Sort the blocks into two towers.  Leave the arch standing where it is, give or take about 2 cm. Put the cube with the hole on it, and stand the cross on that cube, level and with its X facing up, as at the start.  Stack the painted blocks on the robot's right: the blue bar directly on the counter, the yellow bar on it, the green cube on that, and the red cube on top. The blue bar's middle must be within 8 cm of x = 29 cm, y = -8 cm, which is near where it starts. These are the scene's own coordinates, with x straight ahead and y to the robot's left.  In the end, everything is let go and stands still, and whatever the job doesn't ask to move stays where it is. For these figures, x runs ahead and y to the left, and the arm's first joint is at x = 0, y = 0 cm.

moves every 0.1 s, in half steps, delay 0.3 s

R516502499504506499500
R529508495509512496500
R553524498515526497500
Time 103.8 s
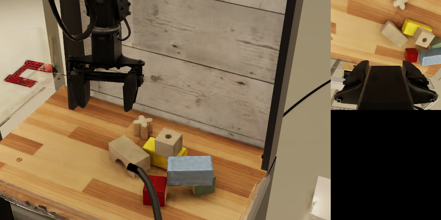C538 R478606386497598479401501516052

R572536497518536501500
R574540494518540499500
R571544491517542497500
R540540491510530500500
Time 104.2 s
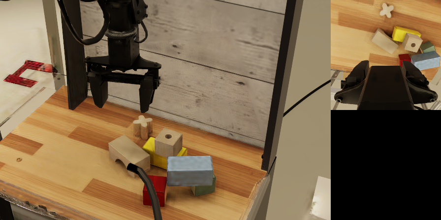C538 R486608388499599490403501526052

R518536491502516500500
R501530494500506502500
R495526495
R493516495
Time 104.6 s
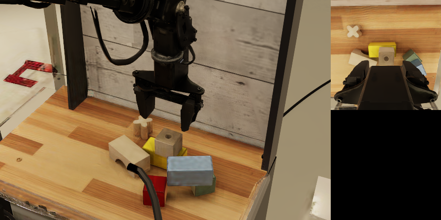C538 R499615388500600502411499546052

R495510495
R494508497
R495508495
R495508495
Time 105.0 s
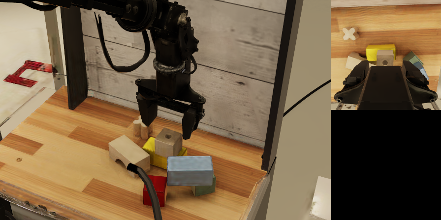C538 R499617388500600502412499547052

R494508497
R496504497
R496504497
hold
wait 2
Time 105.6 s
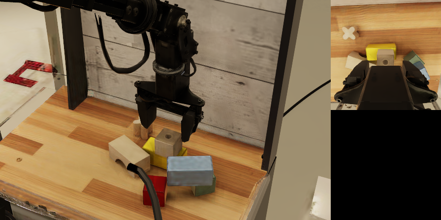C538 R498618388499600502412499547052

hold
R500514500
R500526500
R498534498498502502500
R500532498
R500526498498502500489
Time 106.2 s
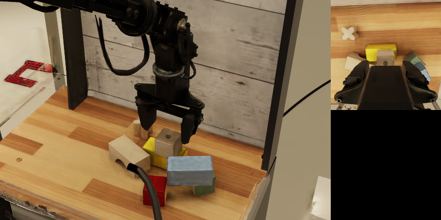C538 R499620388500600502412498548052

R500518498498500500489
R501510496498500500468
R500504498500500500473
R500500500500498500486
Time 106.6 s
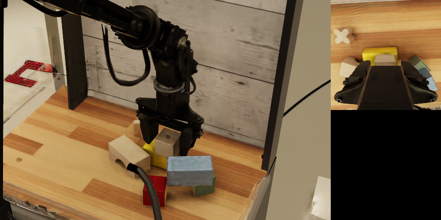C538 R499626388499600502413498549044

R500500500500500500486
R500500498500500500486
R507480507
R513460517502500498490
R481454513502514498490
R445460502498526500490
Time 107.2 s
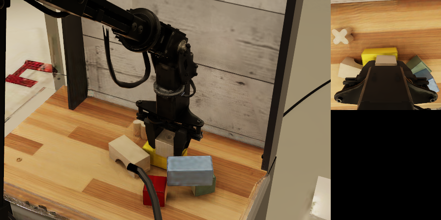C538 R499626388499600501413498549030

R431476501500534498490
R422498505503538496490
R445518502500526498490
R471524501498512500490
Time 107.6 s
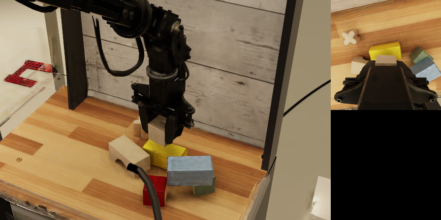C538 R494620389499600501422498563030

R490522500498506500490
R498516500
R498508500
hold
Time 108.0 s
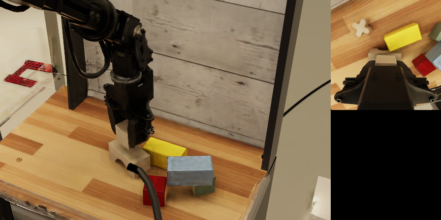C538 R485623390499600502435498576030

hold
hold
R495506503
R493512503
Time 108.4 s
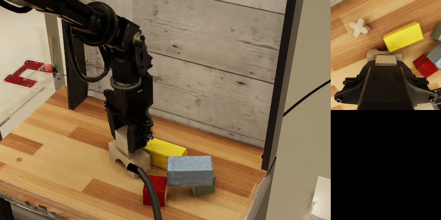C538 R485625390499600502435498576030

R494510501498500502514
R498504500498500500511
R500500500500500500507
hold
hold
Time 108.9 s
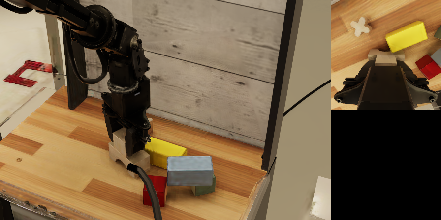C538 R484626390499600502435498576036

hold
R501482504502500500506
R502464509502500498506
R500442508
R499426506504498501500
R508444520502486498500
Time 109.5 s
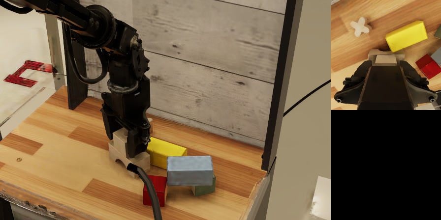C538 R484625390499600501436498577044

R518468532499474496500
R522506555498468498500
R523534570500464498500
R517548558498468498500
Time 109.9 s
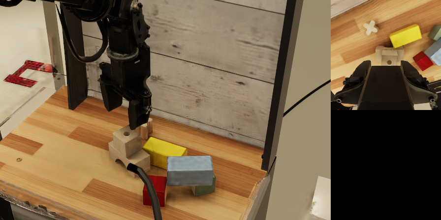C538 R484614393499600503431497573045

R512550543498472500500
R508538524498482500500
R504530511498492500500
R502524500
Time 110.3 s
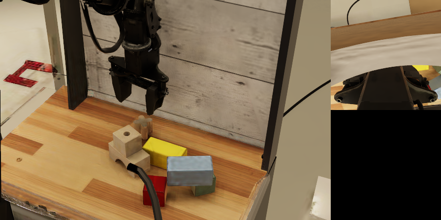C538 R488619404500600503416498555045

R499520494498498500500
R499512494
R500506498
hold
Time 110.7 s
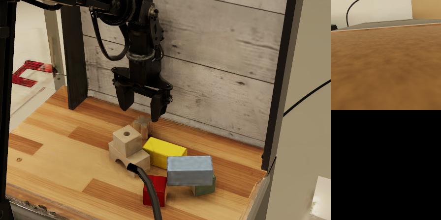C538 R489625407500600502414499550045

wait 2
R500514500
R498528500
R498534498
R501534496
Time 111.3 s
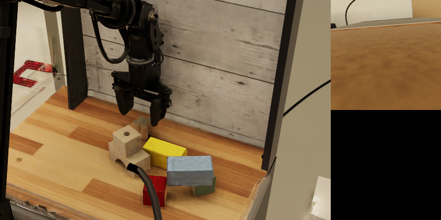C538 R489626406500600502414499550045

R499526496498498500490
R499520496498498500490
R498510498498498500469
R500504498498498500474
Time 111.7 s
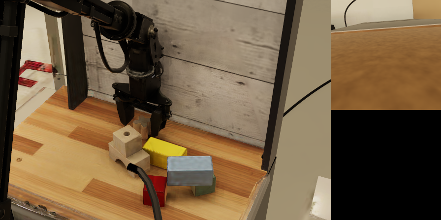C538 R489632406500600502413499550044

R500500498500498500486
R500500498500500500487
R500500498500500500487
R500500498500500500487
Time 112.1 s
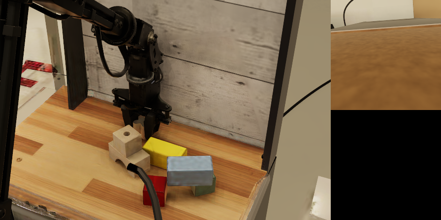C538 R489634406500600501413499550024

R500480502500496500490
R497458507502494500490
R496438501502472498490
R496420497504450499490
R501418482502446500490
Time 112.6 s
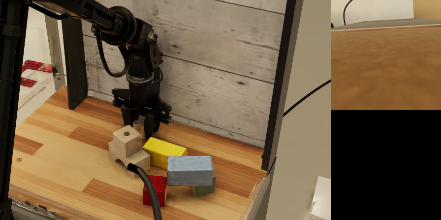C538 R488634406500600500412499548024

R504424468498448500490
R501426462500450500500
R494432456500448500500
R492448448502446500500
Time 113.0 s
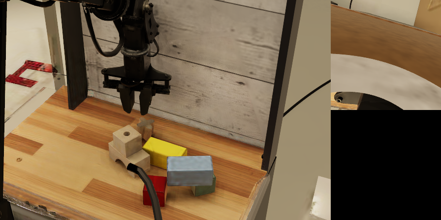C538 R487620403499600500401499514012

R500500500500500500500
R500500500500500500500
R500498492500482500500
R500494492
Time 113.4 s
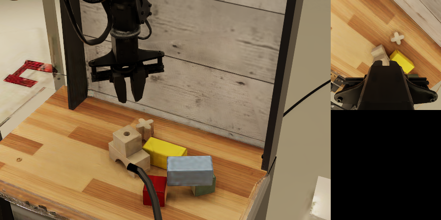C538 R486610395500600500402500479010

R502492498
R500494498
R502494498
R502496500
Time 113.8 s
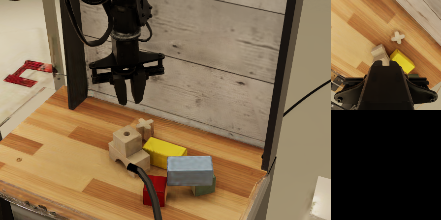C538 R486611395499600499403499475010

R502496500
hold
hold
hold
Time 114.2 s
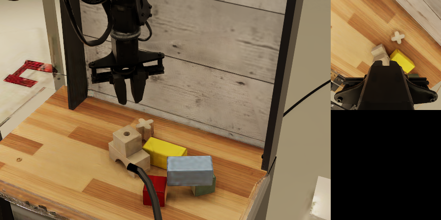C538 R486610395499600499403499475010

hold
R506506511500514500500
R512514523502528498500
R520534532503538496534
R525554537500544498534
R523558531500544500520
R520554524500540500500
R506546511497528504500
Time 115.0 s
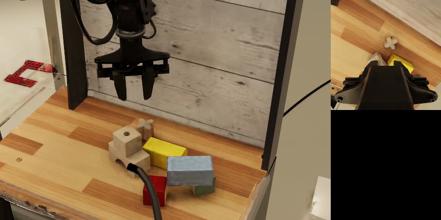C538 R488613400501600502400501497032

R496538501499518508500
R494526499501510506500
R496520497
R498516500
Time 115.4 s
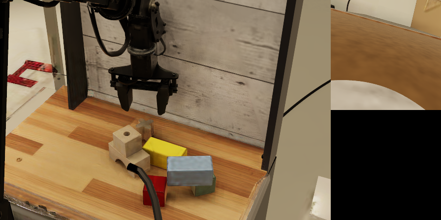C538 R490622404501600502402501520043

R498512500
R498508500
R498506500
R498506500
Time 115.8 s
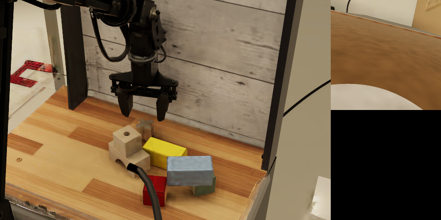C538 R490624404500600502402500522043

R498504500
R500504498
hold
hold
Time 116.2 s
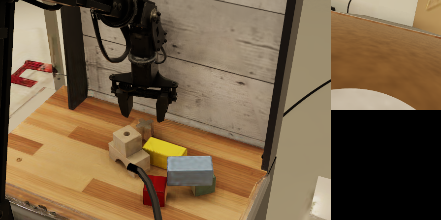C538 R490625404500600502403499523043

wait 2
R500512500
R502524500
R492536500498498500500
R485538503498494500500
R487530504498496500493
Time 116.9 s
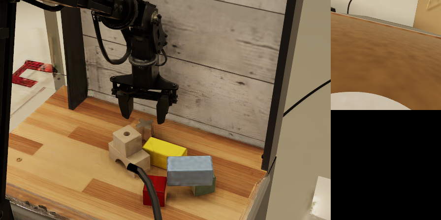C538 R490626404500600502403499523043

R494520501498498500493
R496510501498498500470
R496502501498498500473
R498500502500498500485
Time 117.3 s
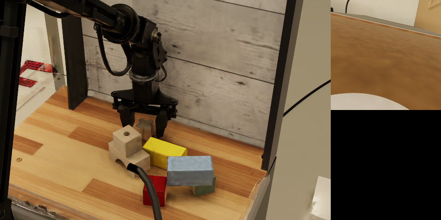C538 R490633404500600502403499524039

R498500502500498500487
R498500502500496500487
R497500504500498500487
R494484499
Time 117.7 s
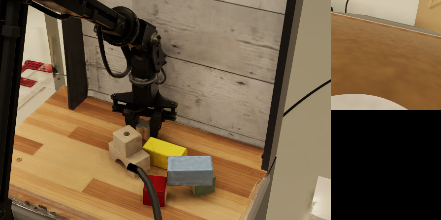C538 R490634404499600501403499524023

R493468495
R496444501502490500490
R501426506504482499490
R502422502506466499490
R499424496504452499490
R492434478502450500490
R488442465502450500490
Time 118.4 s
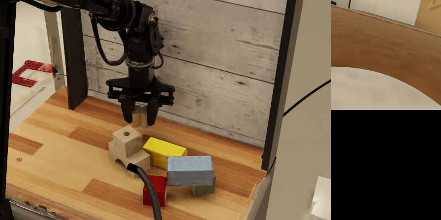C538 R489625404498600500401498514023

R493458450500450498490
R501470441501452494490
R498496445501452494490
R492514456501448496490
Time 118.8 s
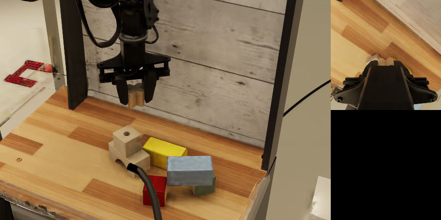C538 R487613399498600501403499476023

R499526473498460498490
R505526487498472498490
R507520493498484498490
R507514495
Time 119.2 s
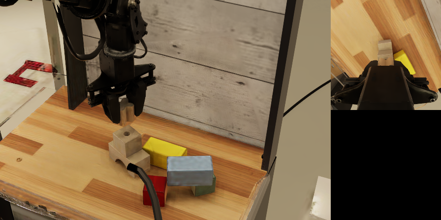C538 R484614389499600500418499442023

R507508497
R507504495
R507500495
R507500495
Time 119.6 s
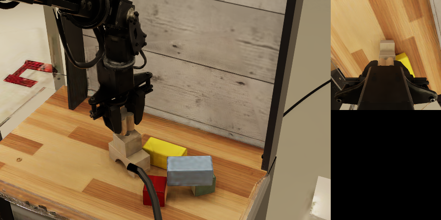C538 R484617388499600500424499435023

R507500497
R507500497
R504500499
hold
hold
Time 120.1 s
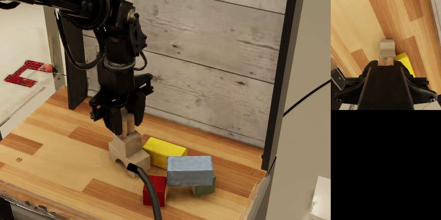C538 R485618388500600500424499435023

hold
R502506500
R504512499
R504510499500500500514
R500504498500500502511
R500500500500500500507
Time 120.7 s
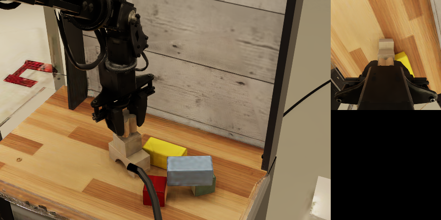C538 R485618388500600500424500435023

hold
hold
hold
R499480504502502500506
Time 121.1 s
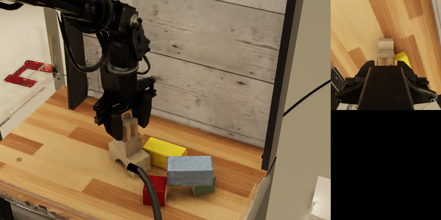C538 R486619388500600500425500434034

R501460506502502500506
R504438503502488500500
R506422499502476498500
R527444477502462500508
R547472458500448500508
R567506446498450502505
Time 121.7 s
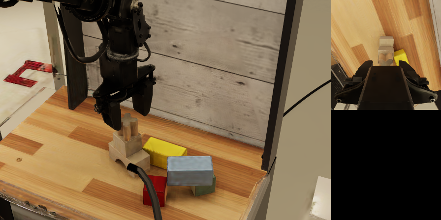C538 R486612387500600499429499430039

R574528443498450502500
R569540446498450502500
R560540454498450502500
R534536470498458502500
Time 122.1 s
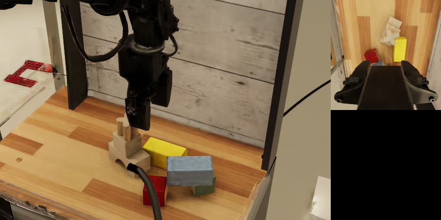C538 R497608380500600499462499407047

R517530483498468502500
R508522491498482502500
R503518496
R500510498
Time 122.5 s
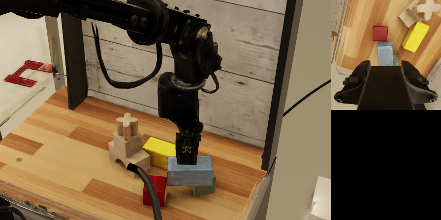C538 R508615373501600499497499400047

R500504500
hold
hold
R500514498
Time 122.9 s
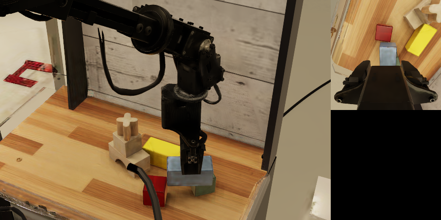C538 R508618372501600498502498400047

R500526498
R499534496
R500534498
R500528498500500500492
R500520498500500500492
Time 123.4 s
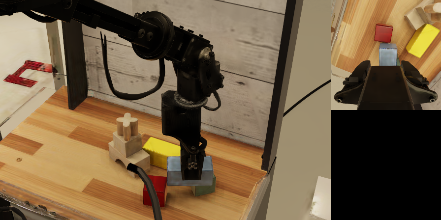C538 R509621372502600499502499400047

R498510498500500502470
R500504498500500500474
R500502500500500500485
R500502500500500500486
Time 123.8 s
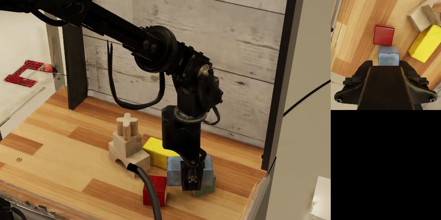C538 R509626372502600499502498400035

R498502498500500500486
R495484505500494500490
R493466513502488498490
R503456525502482500490
R518452536500478502490
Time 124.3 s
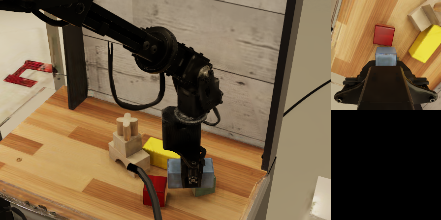C538 R509626372502600499503499400029

R535470560500476500490
R547488576502476500490
R537514562500480502490
R526528546498486502490
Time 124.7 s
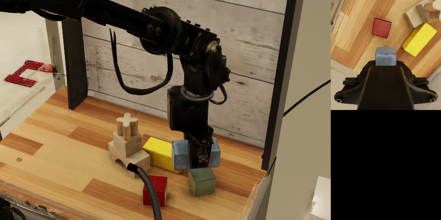C538 R512619377502600499515499401029

R508542522498492502490
R497554506
R496546501
R496536501
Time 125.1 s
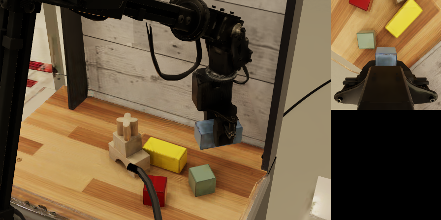C538 R520622387502600499526499404029

R497524504
R497518504
R495508503
R497502504
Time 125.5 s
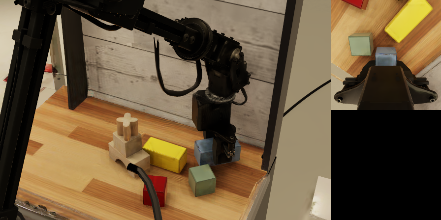C538 R520630387502600498527498404029

R497498506
R497498506
R497498506
R499498504
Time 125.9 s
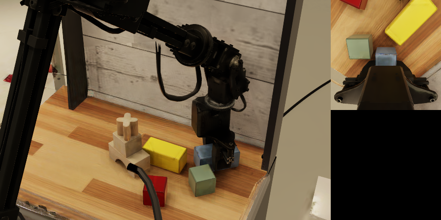C538 R519632387502600498527498404029

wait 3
R505504495502502500490
R510510488504508503490
R508508489502506502514
R503504494500504502511
R502502498500502502508
hold
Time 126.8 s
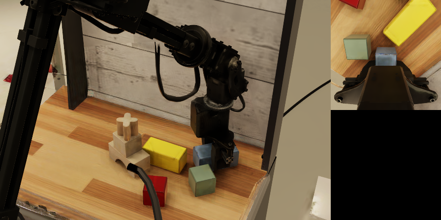C538 R520633388502600499528499404030

hold
hold
R504480501502502500506
R505462505504500499506
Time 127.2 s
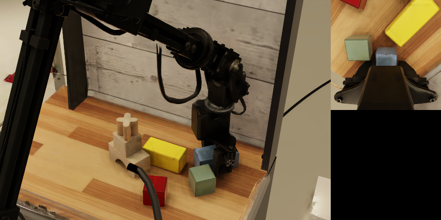C538 R520633387501600499528499404039

R503442507502508498500
R499428506502518498500
R477434504502534498500
R456446504500544500500
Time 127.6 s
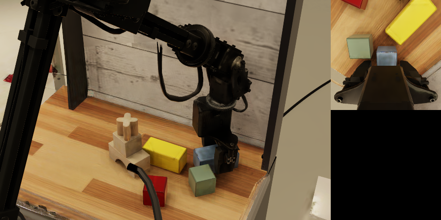C538 R520631387500600499527499404044

R442470503500546500500
R436490506501546496500
R442508505501548496500
R448518504502546498500
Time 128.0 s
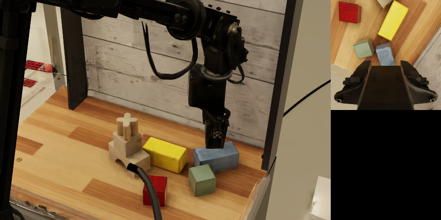C538 R515620386500600500498500400045

R465528500500536500500
R482528501498526502500
R492524500498514502500
R496520499
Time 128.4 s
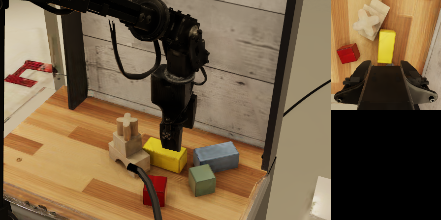C538 R504622387500600500462500407045

R496510499
R498504502
hold
hold
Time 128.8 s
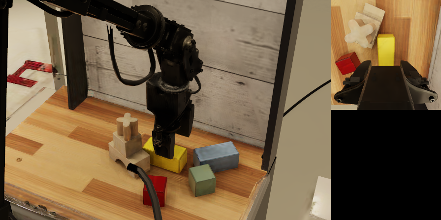C538 R503625387500600500454500411045

R496500501
hold
hold
hold
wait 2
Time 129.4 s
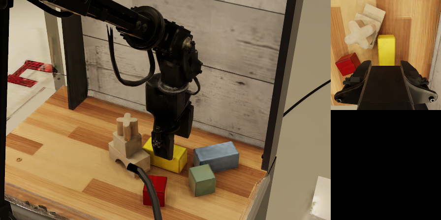C538 R502626387499600500454499411045

R500514502
R500528502
R498534500
R496534497
R498526498498500500494
R498520498498500500494
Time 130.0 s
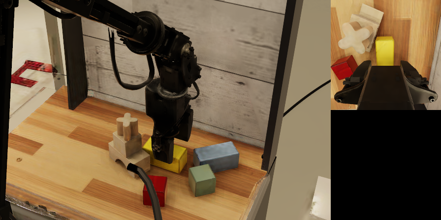C538 R502629387500600501454501411045

R498510498498498500471
R500504498498498500474
R500502498500498500485
R500502500500500500486
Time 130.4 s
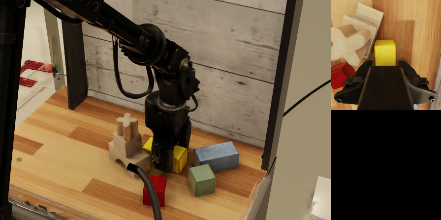C538 R502633387500600500454500411034

R502502498498500500486
R506482509500498500490
R512462523502498498490
R509438518502496498490
R502426509502492500490
R524426501504472499490
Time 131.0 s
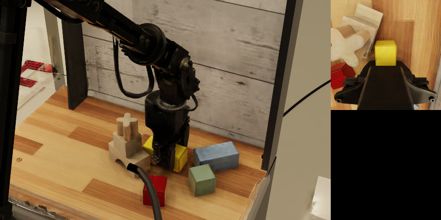C538 R502632388500600500454500411028

R547436497504454499490
R567466490500450498490
R583488483497448495490
R578508486497450495490
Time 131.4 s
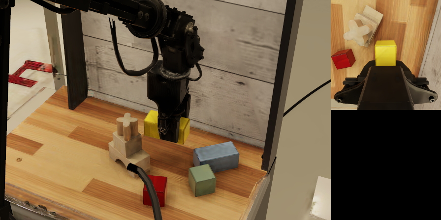C538 R504621390499600500470499405028

R567528488498450498490
R537532489498458500490
R514534488496470501490
R505522493498484502490
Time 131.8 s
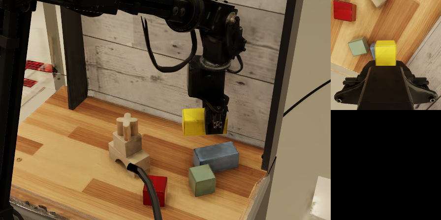C538 R519619389501600501510500400028

R503516494
R503508496
R505502497
R505500497
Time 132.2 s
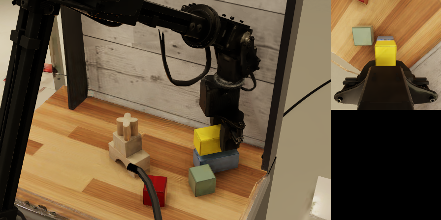C538 R522624388501600499527499404028

R505498497
R505498497
R505498497
R502498498
hold
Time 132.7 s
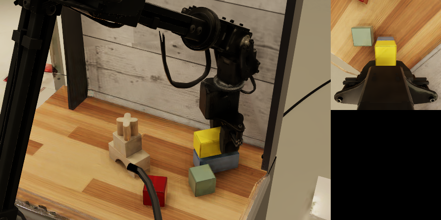C538 R522625388500600499528499404028

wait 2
R493506505498496500490
R488510510500494500490
R488510508500494500514
R493506503498498500511
R495502503500498500507
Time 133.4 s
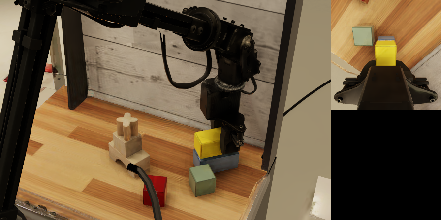C538 R522625388501600499528499404028

R496502501
hold
hold
R499480504500500500506
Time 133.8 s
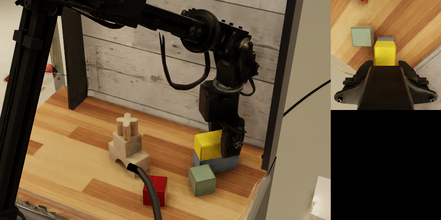C538 R522626388501600499529499404038

R503458507502500498506
R503448505502508498500
R502444502500518498500
R498452498500538498500
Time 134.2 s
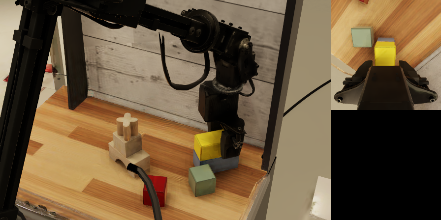C538 R522625388500600499529499404042

R499458496501552496500
R497468483500558498500
R495478471498562500500
R492486468500560500506
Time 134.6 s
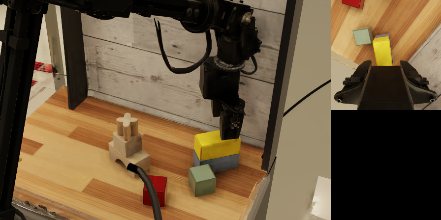C538 R521617388501600499509499400043

R489492471500558498506
R487498473501558496500
R487502473501558496500
R489506473500558498500
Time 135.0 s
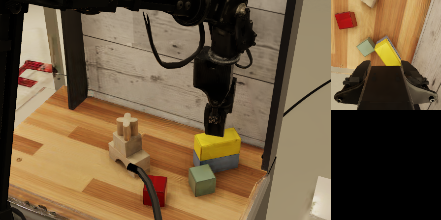C538 R518614384500600499467498406047

R490510476500558498500
R488512479502560498500
R485514483504560501500
R488522486504558503500
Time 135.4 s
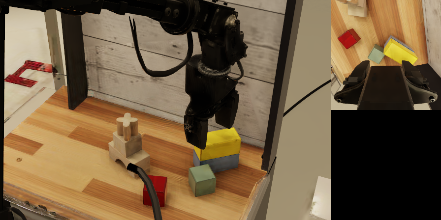C538 R514615379500600498430499429049

R490532486500554502500
R496534491500530502500
R499532496500508502500
R499528496
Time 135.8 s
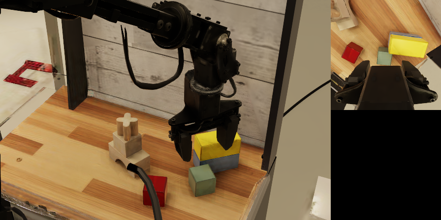C538 R511619377500600500407500464049

R498522498
R500510498
R498504498
hold
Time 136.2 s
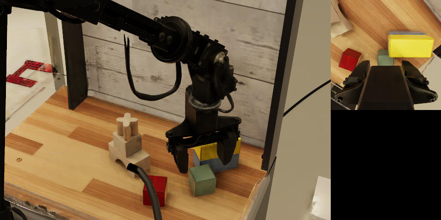C538 R511624376500600500404500471049

hold
R500514498
R500528498502504502500
R498536498
R498536498
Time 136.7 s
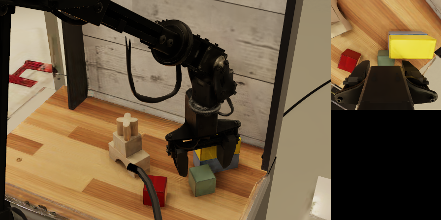C538 R511626376500600500404500472049

R498528498500504502492
R498520498500504502492
R500510498500502500469
R498504498500502500473
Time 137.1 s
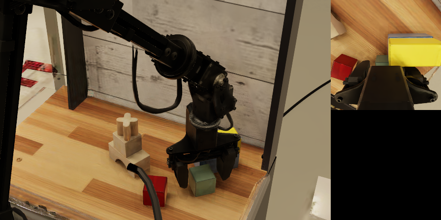C538 R511632376500600500404500473047

R498502498500502502486
R498502498500502502486
R498500500500502500486
R500488490500498502490
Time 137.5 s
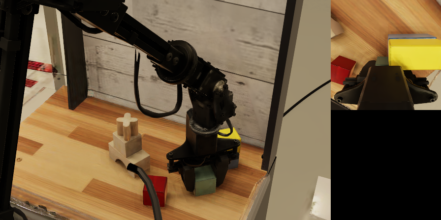C538 R511633376500600501404500473030

R503472484502496502490
R504442491502498500490
R509416504505500497490
R511402518503500494490
R510400522499500494490
R517432540
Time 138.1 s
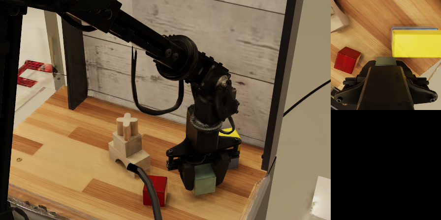C538 R511628374497600500404497472030

R525464552501502496490
R522496553498504498490
R522522547498502498490
R509530526498500500490
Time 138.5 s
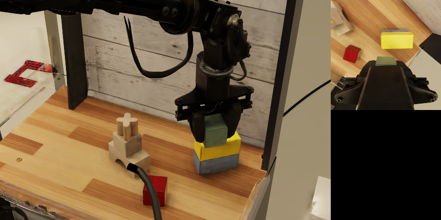C538 R514612379500600502403500475030

R501530506496500501490
R500522500
R500514502
R500506500
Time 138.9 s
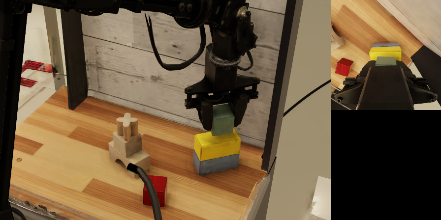C538 R517615386499600501403499477029

hold
hold
hold
R503498507501494496490
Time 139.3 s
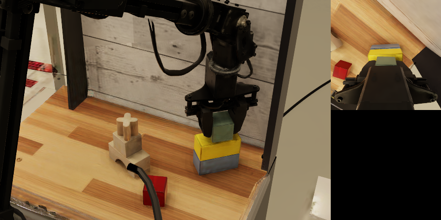C538 R517618386499600500403499477029

R504498511503488496490
R499506504500492500490
R496512497
R496508497498498500514
R498502500498498500511
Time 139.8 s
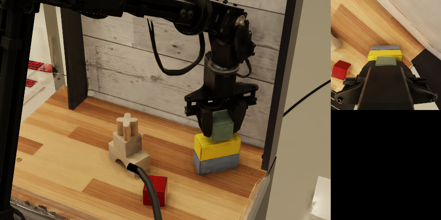C538 R517618387499600500403500474029

R498502500498498500507
hold
hold
hold
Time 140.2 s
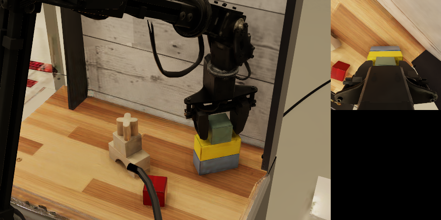C538 R517619387500600501404500473040

R502482502500498500506
R504460503502498498506
R502440502
R498426500
R479440484502514498500
R460462466500528500500
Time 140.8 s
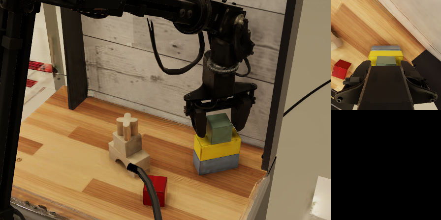C538 R516617387499600499404499473045

R442492452500534500500
R430514448503536496500
R432532448503532494500
R434542451503528496500
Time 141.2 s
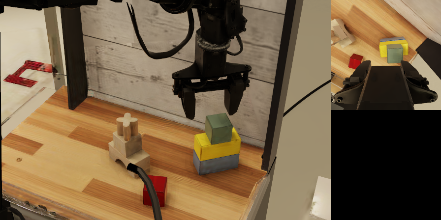C538 R511608383499600499401498485045

R451552466502522500500
R465556483501514504500
R483544495501508504500
R492534499
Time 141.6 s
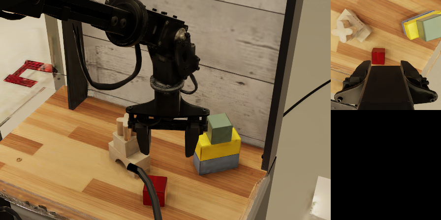C538 R497616373500600500400500509045

R498522502
R498516502
R498510502
R498504502
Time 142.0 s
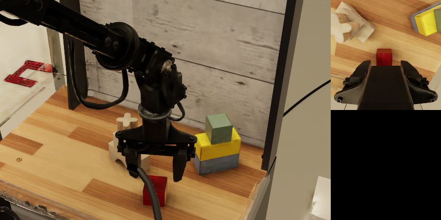C538 R495624371500600501401500513045

R497500504
R499500504
hold
R495514503
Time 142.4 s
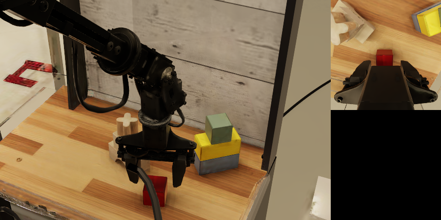C538 R495626371500600500401500513045

R495526503
R496532499
R498532500
R498526500500502502496
R498518500
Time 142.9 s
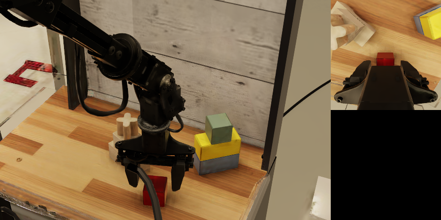C538 R494629372500600501401499513045

R500508500500502500471
R500502500500502500473
R498502500500500500486
R500500502500500500487
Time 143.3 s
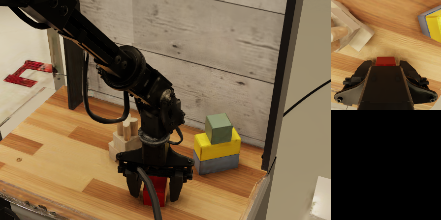C538 R494633372499600501401499514036

R500500502500502500487
R500500500500502500487
R501480504502500498490
R502462509
R511430506
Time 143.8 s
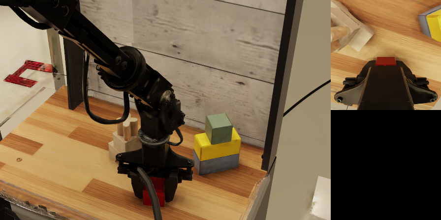C538 R494634372499600501401499514029

R522404502501498496490
R540400516503486494490
R553406530501474496490
R569424542500470498490
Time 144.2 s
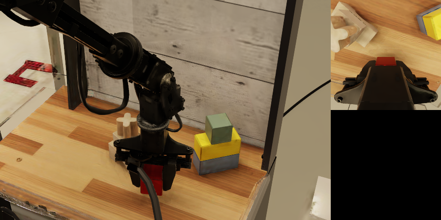C538 R494626372497600500401497514029

R582440550500468498490
R581472546498472500490
R575496543498474500490
R548516525498484500490
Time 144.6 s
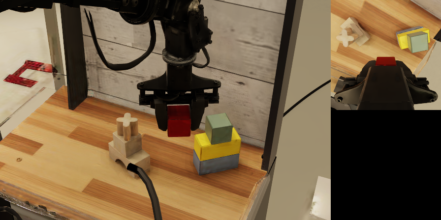C538 R504607380499600502400499494029

R529528510498492498490
R513524498
R504520491498500500490
R504510491
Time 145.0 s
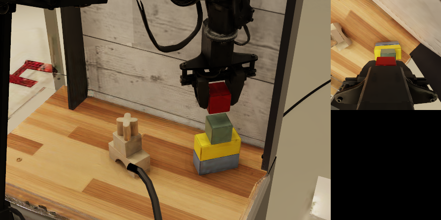C538 R515607387499600501402499478029

R505504493
R507500495
R505500495
R505500495
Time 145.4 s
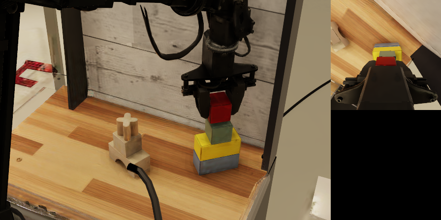C538 R516610387499600501403499478029

R507498495
R505498497
hold
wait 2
R502506500
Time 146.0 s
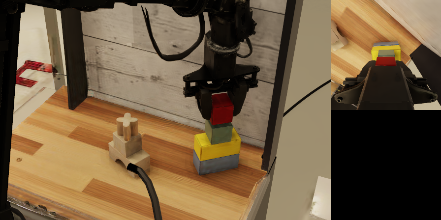C538 R516610387499600501403499478029

R500512500
R500510500500500502514
R500506500498500502511
R500502502500500500507
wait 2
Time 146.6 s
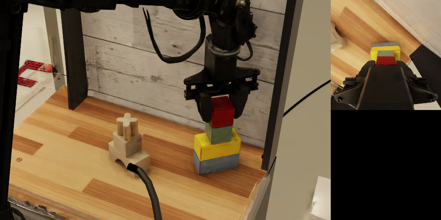C538 R517612387499600500403500477036

hold
R500476502500500498508
R501454504502500498508
R500438502502500498505
R500426502
R492432486500500500500
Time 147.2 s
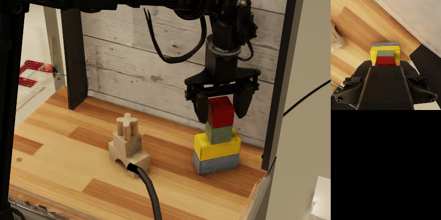C538 R517611387499600500403499477045

R485444471
R484460466
R484470466
R490484480
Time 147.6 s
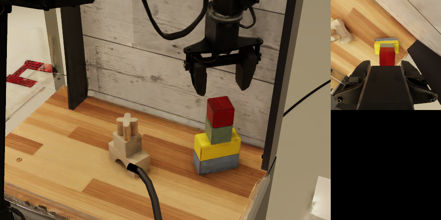C538 R516599386499600500403499477047

R496492491
R499498496
R499498496
R497498495
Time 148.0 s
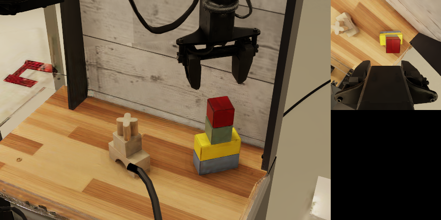C538 R514594381500600501403500477047

R497498495
hold
hold
hold
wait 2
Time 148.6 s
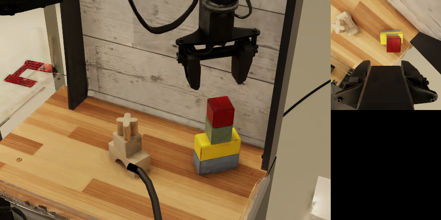C538 R514594381500600500403500477047

hold
hold
hold
hold
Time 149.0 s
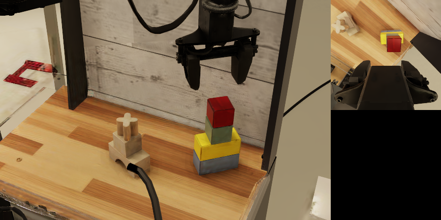C538 R513594381500600500403500477047

hold
hold
hold
hold
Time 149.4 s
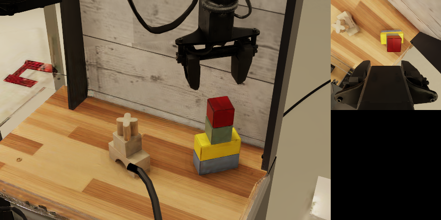C538 R513594381500600500403500477047

hold
hold
hold
hold
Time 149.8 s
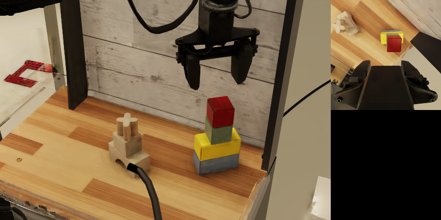C538 R513594381500600500403500477047

done
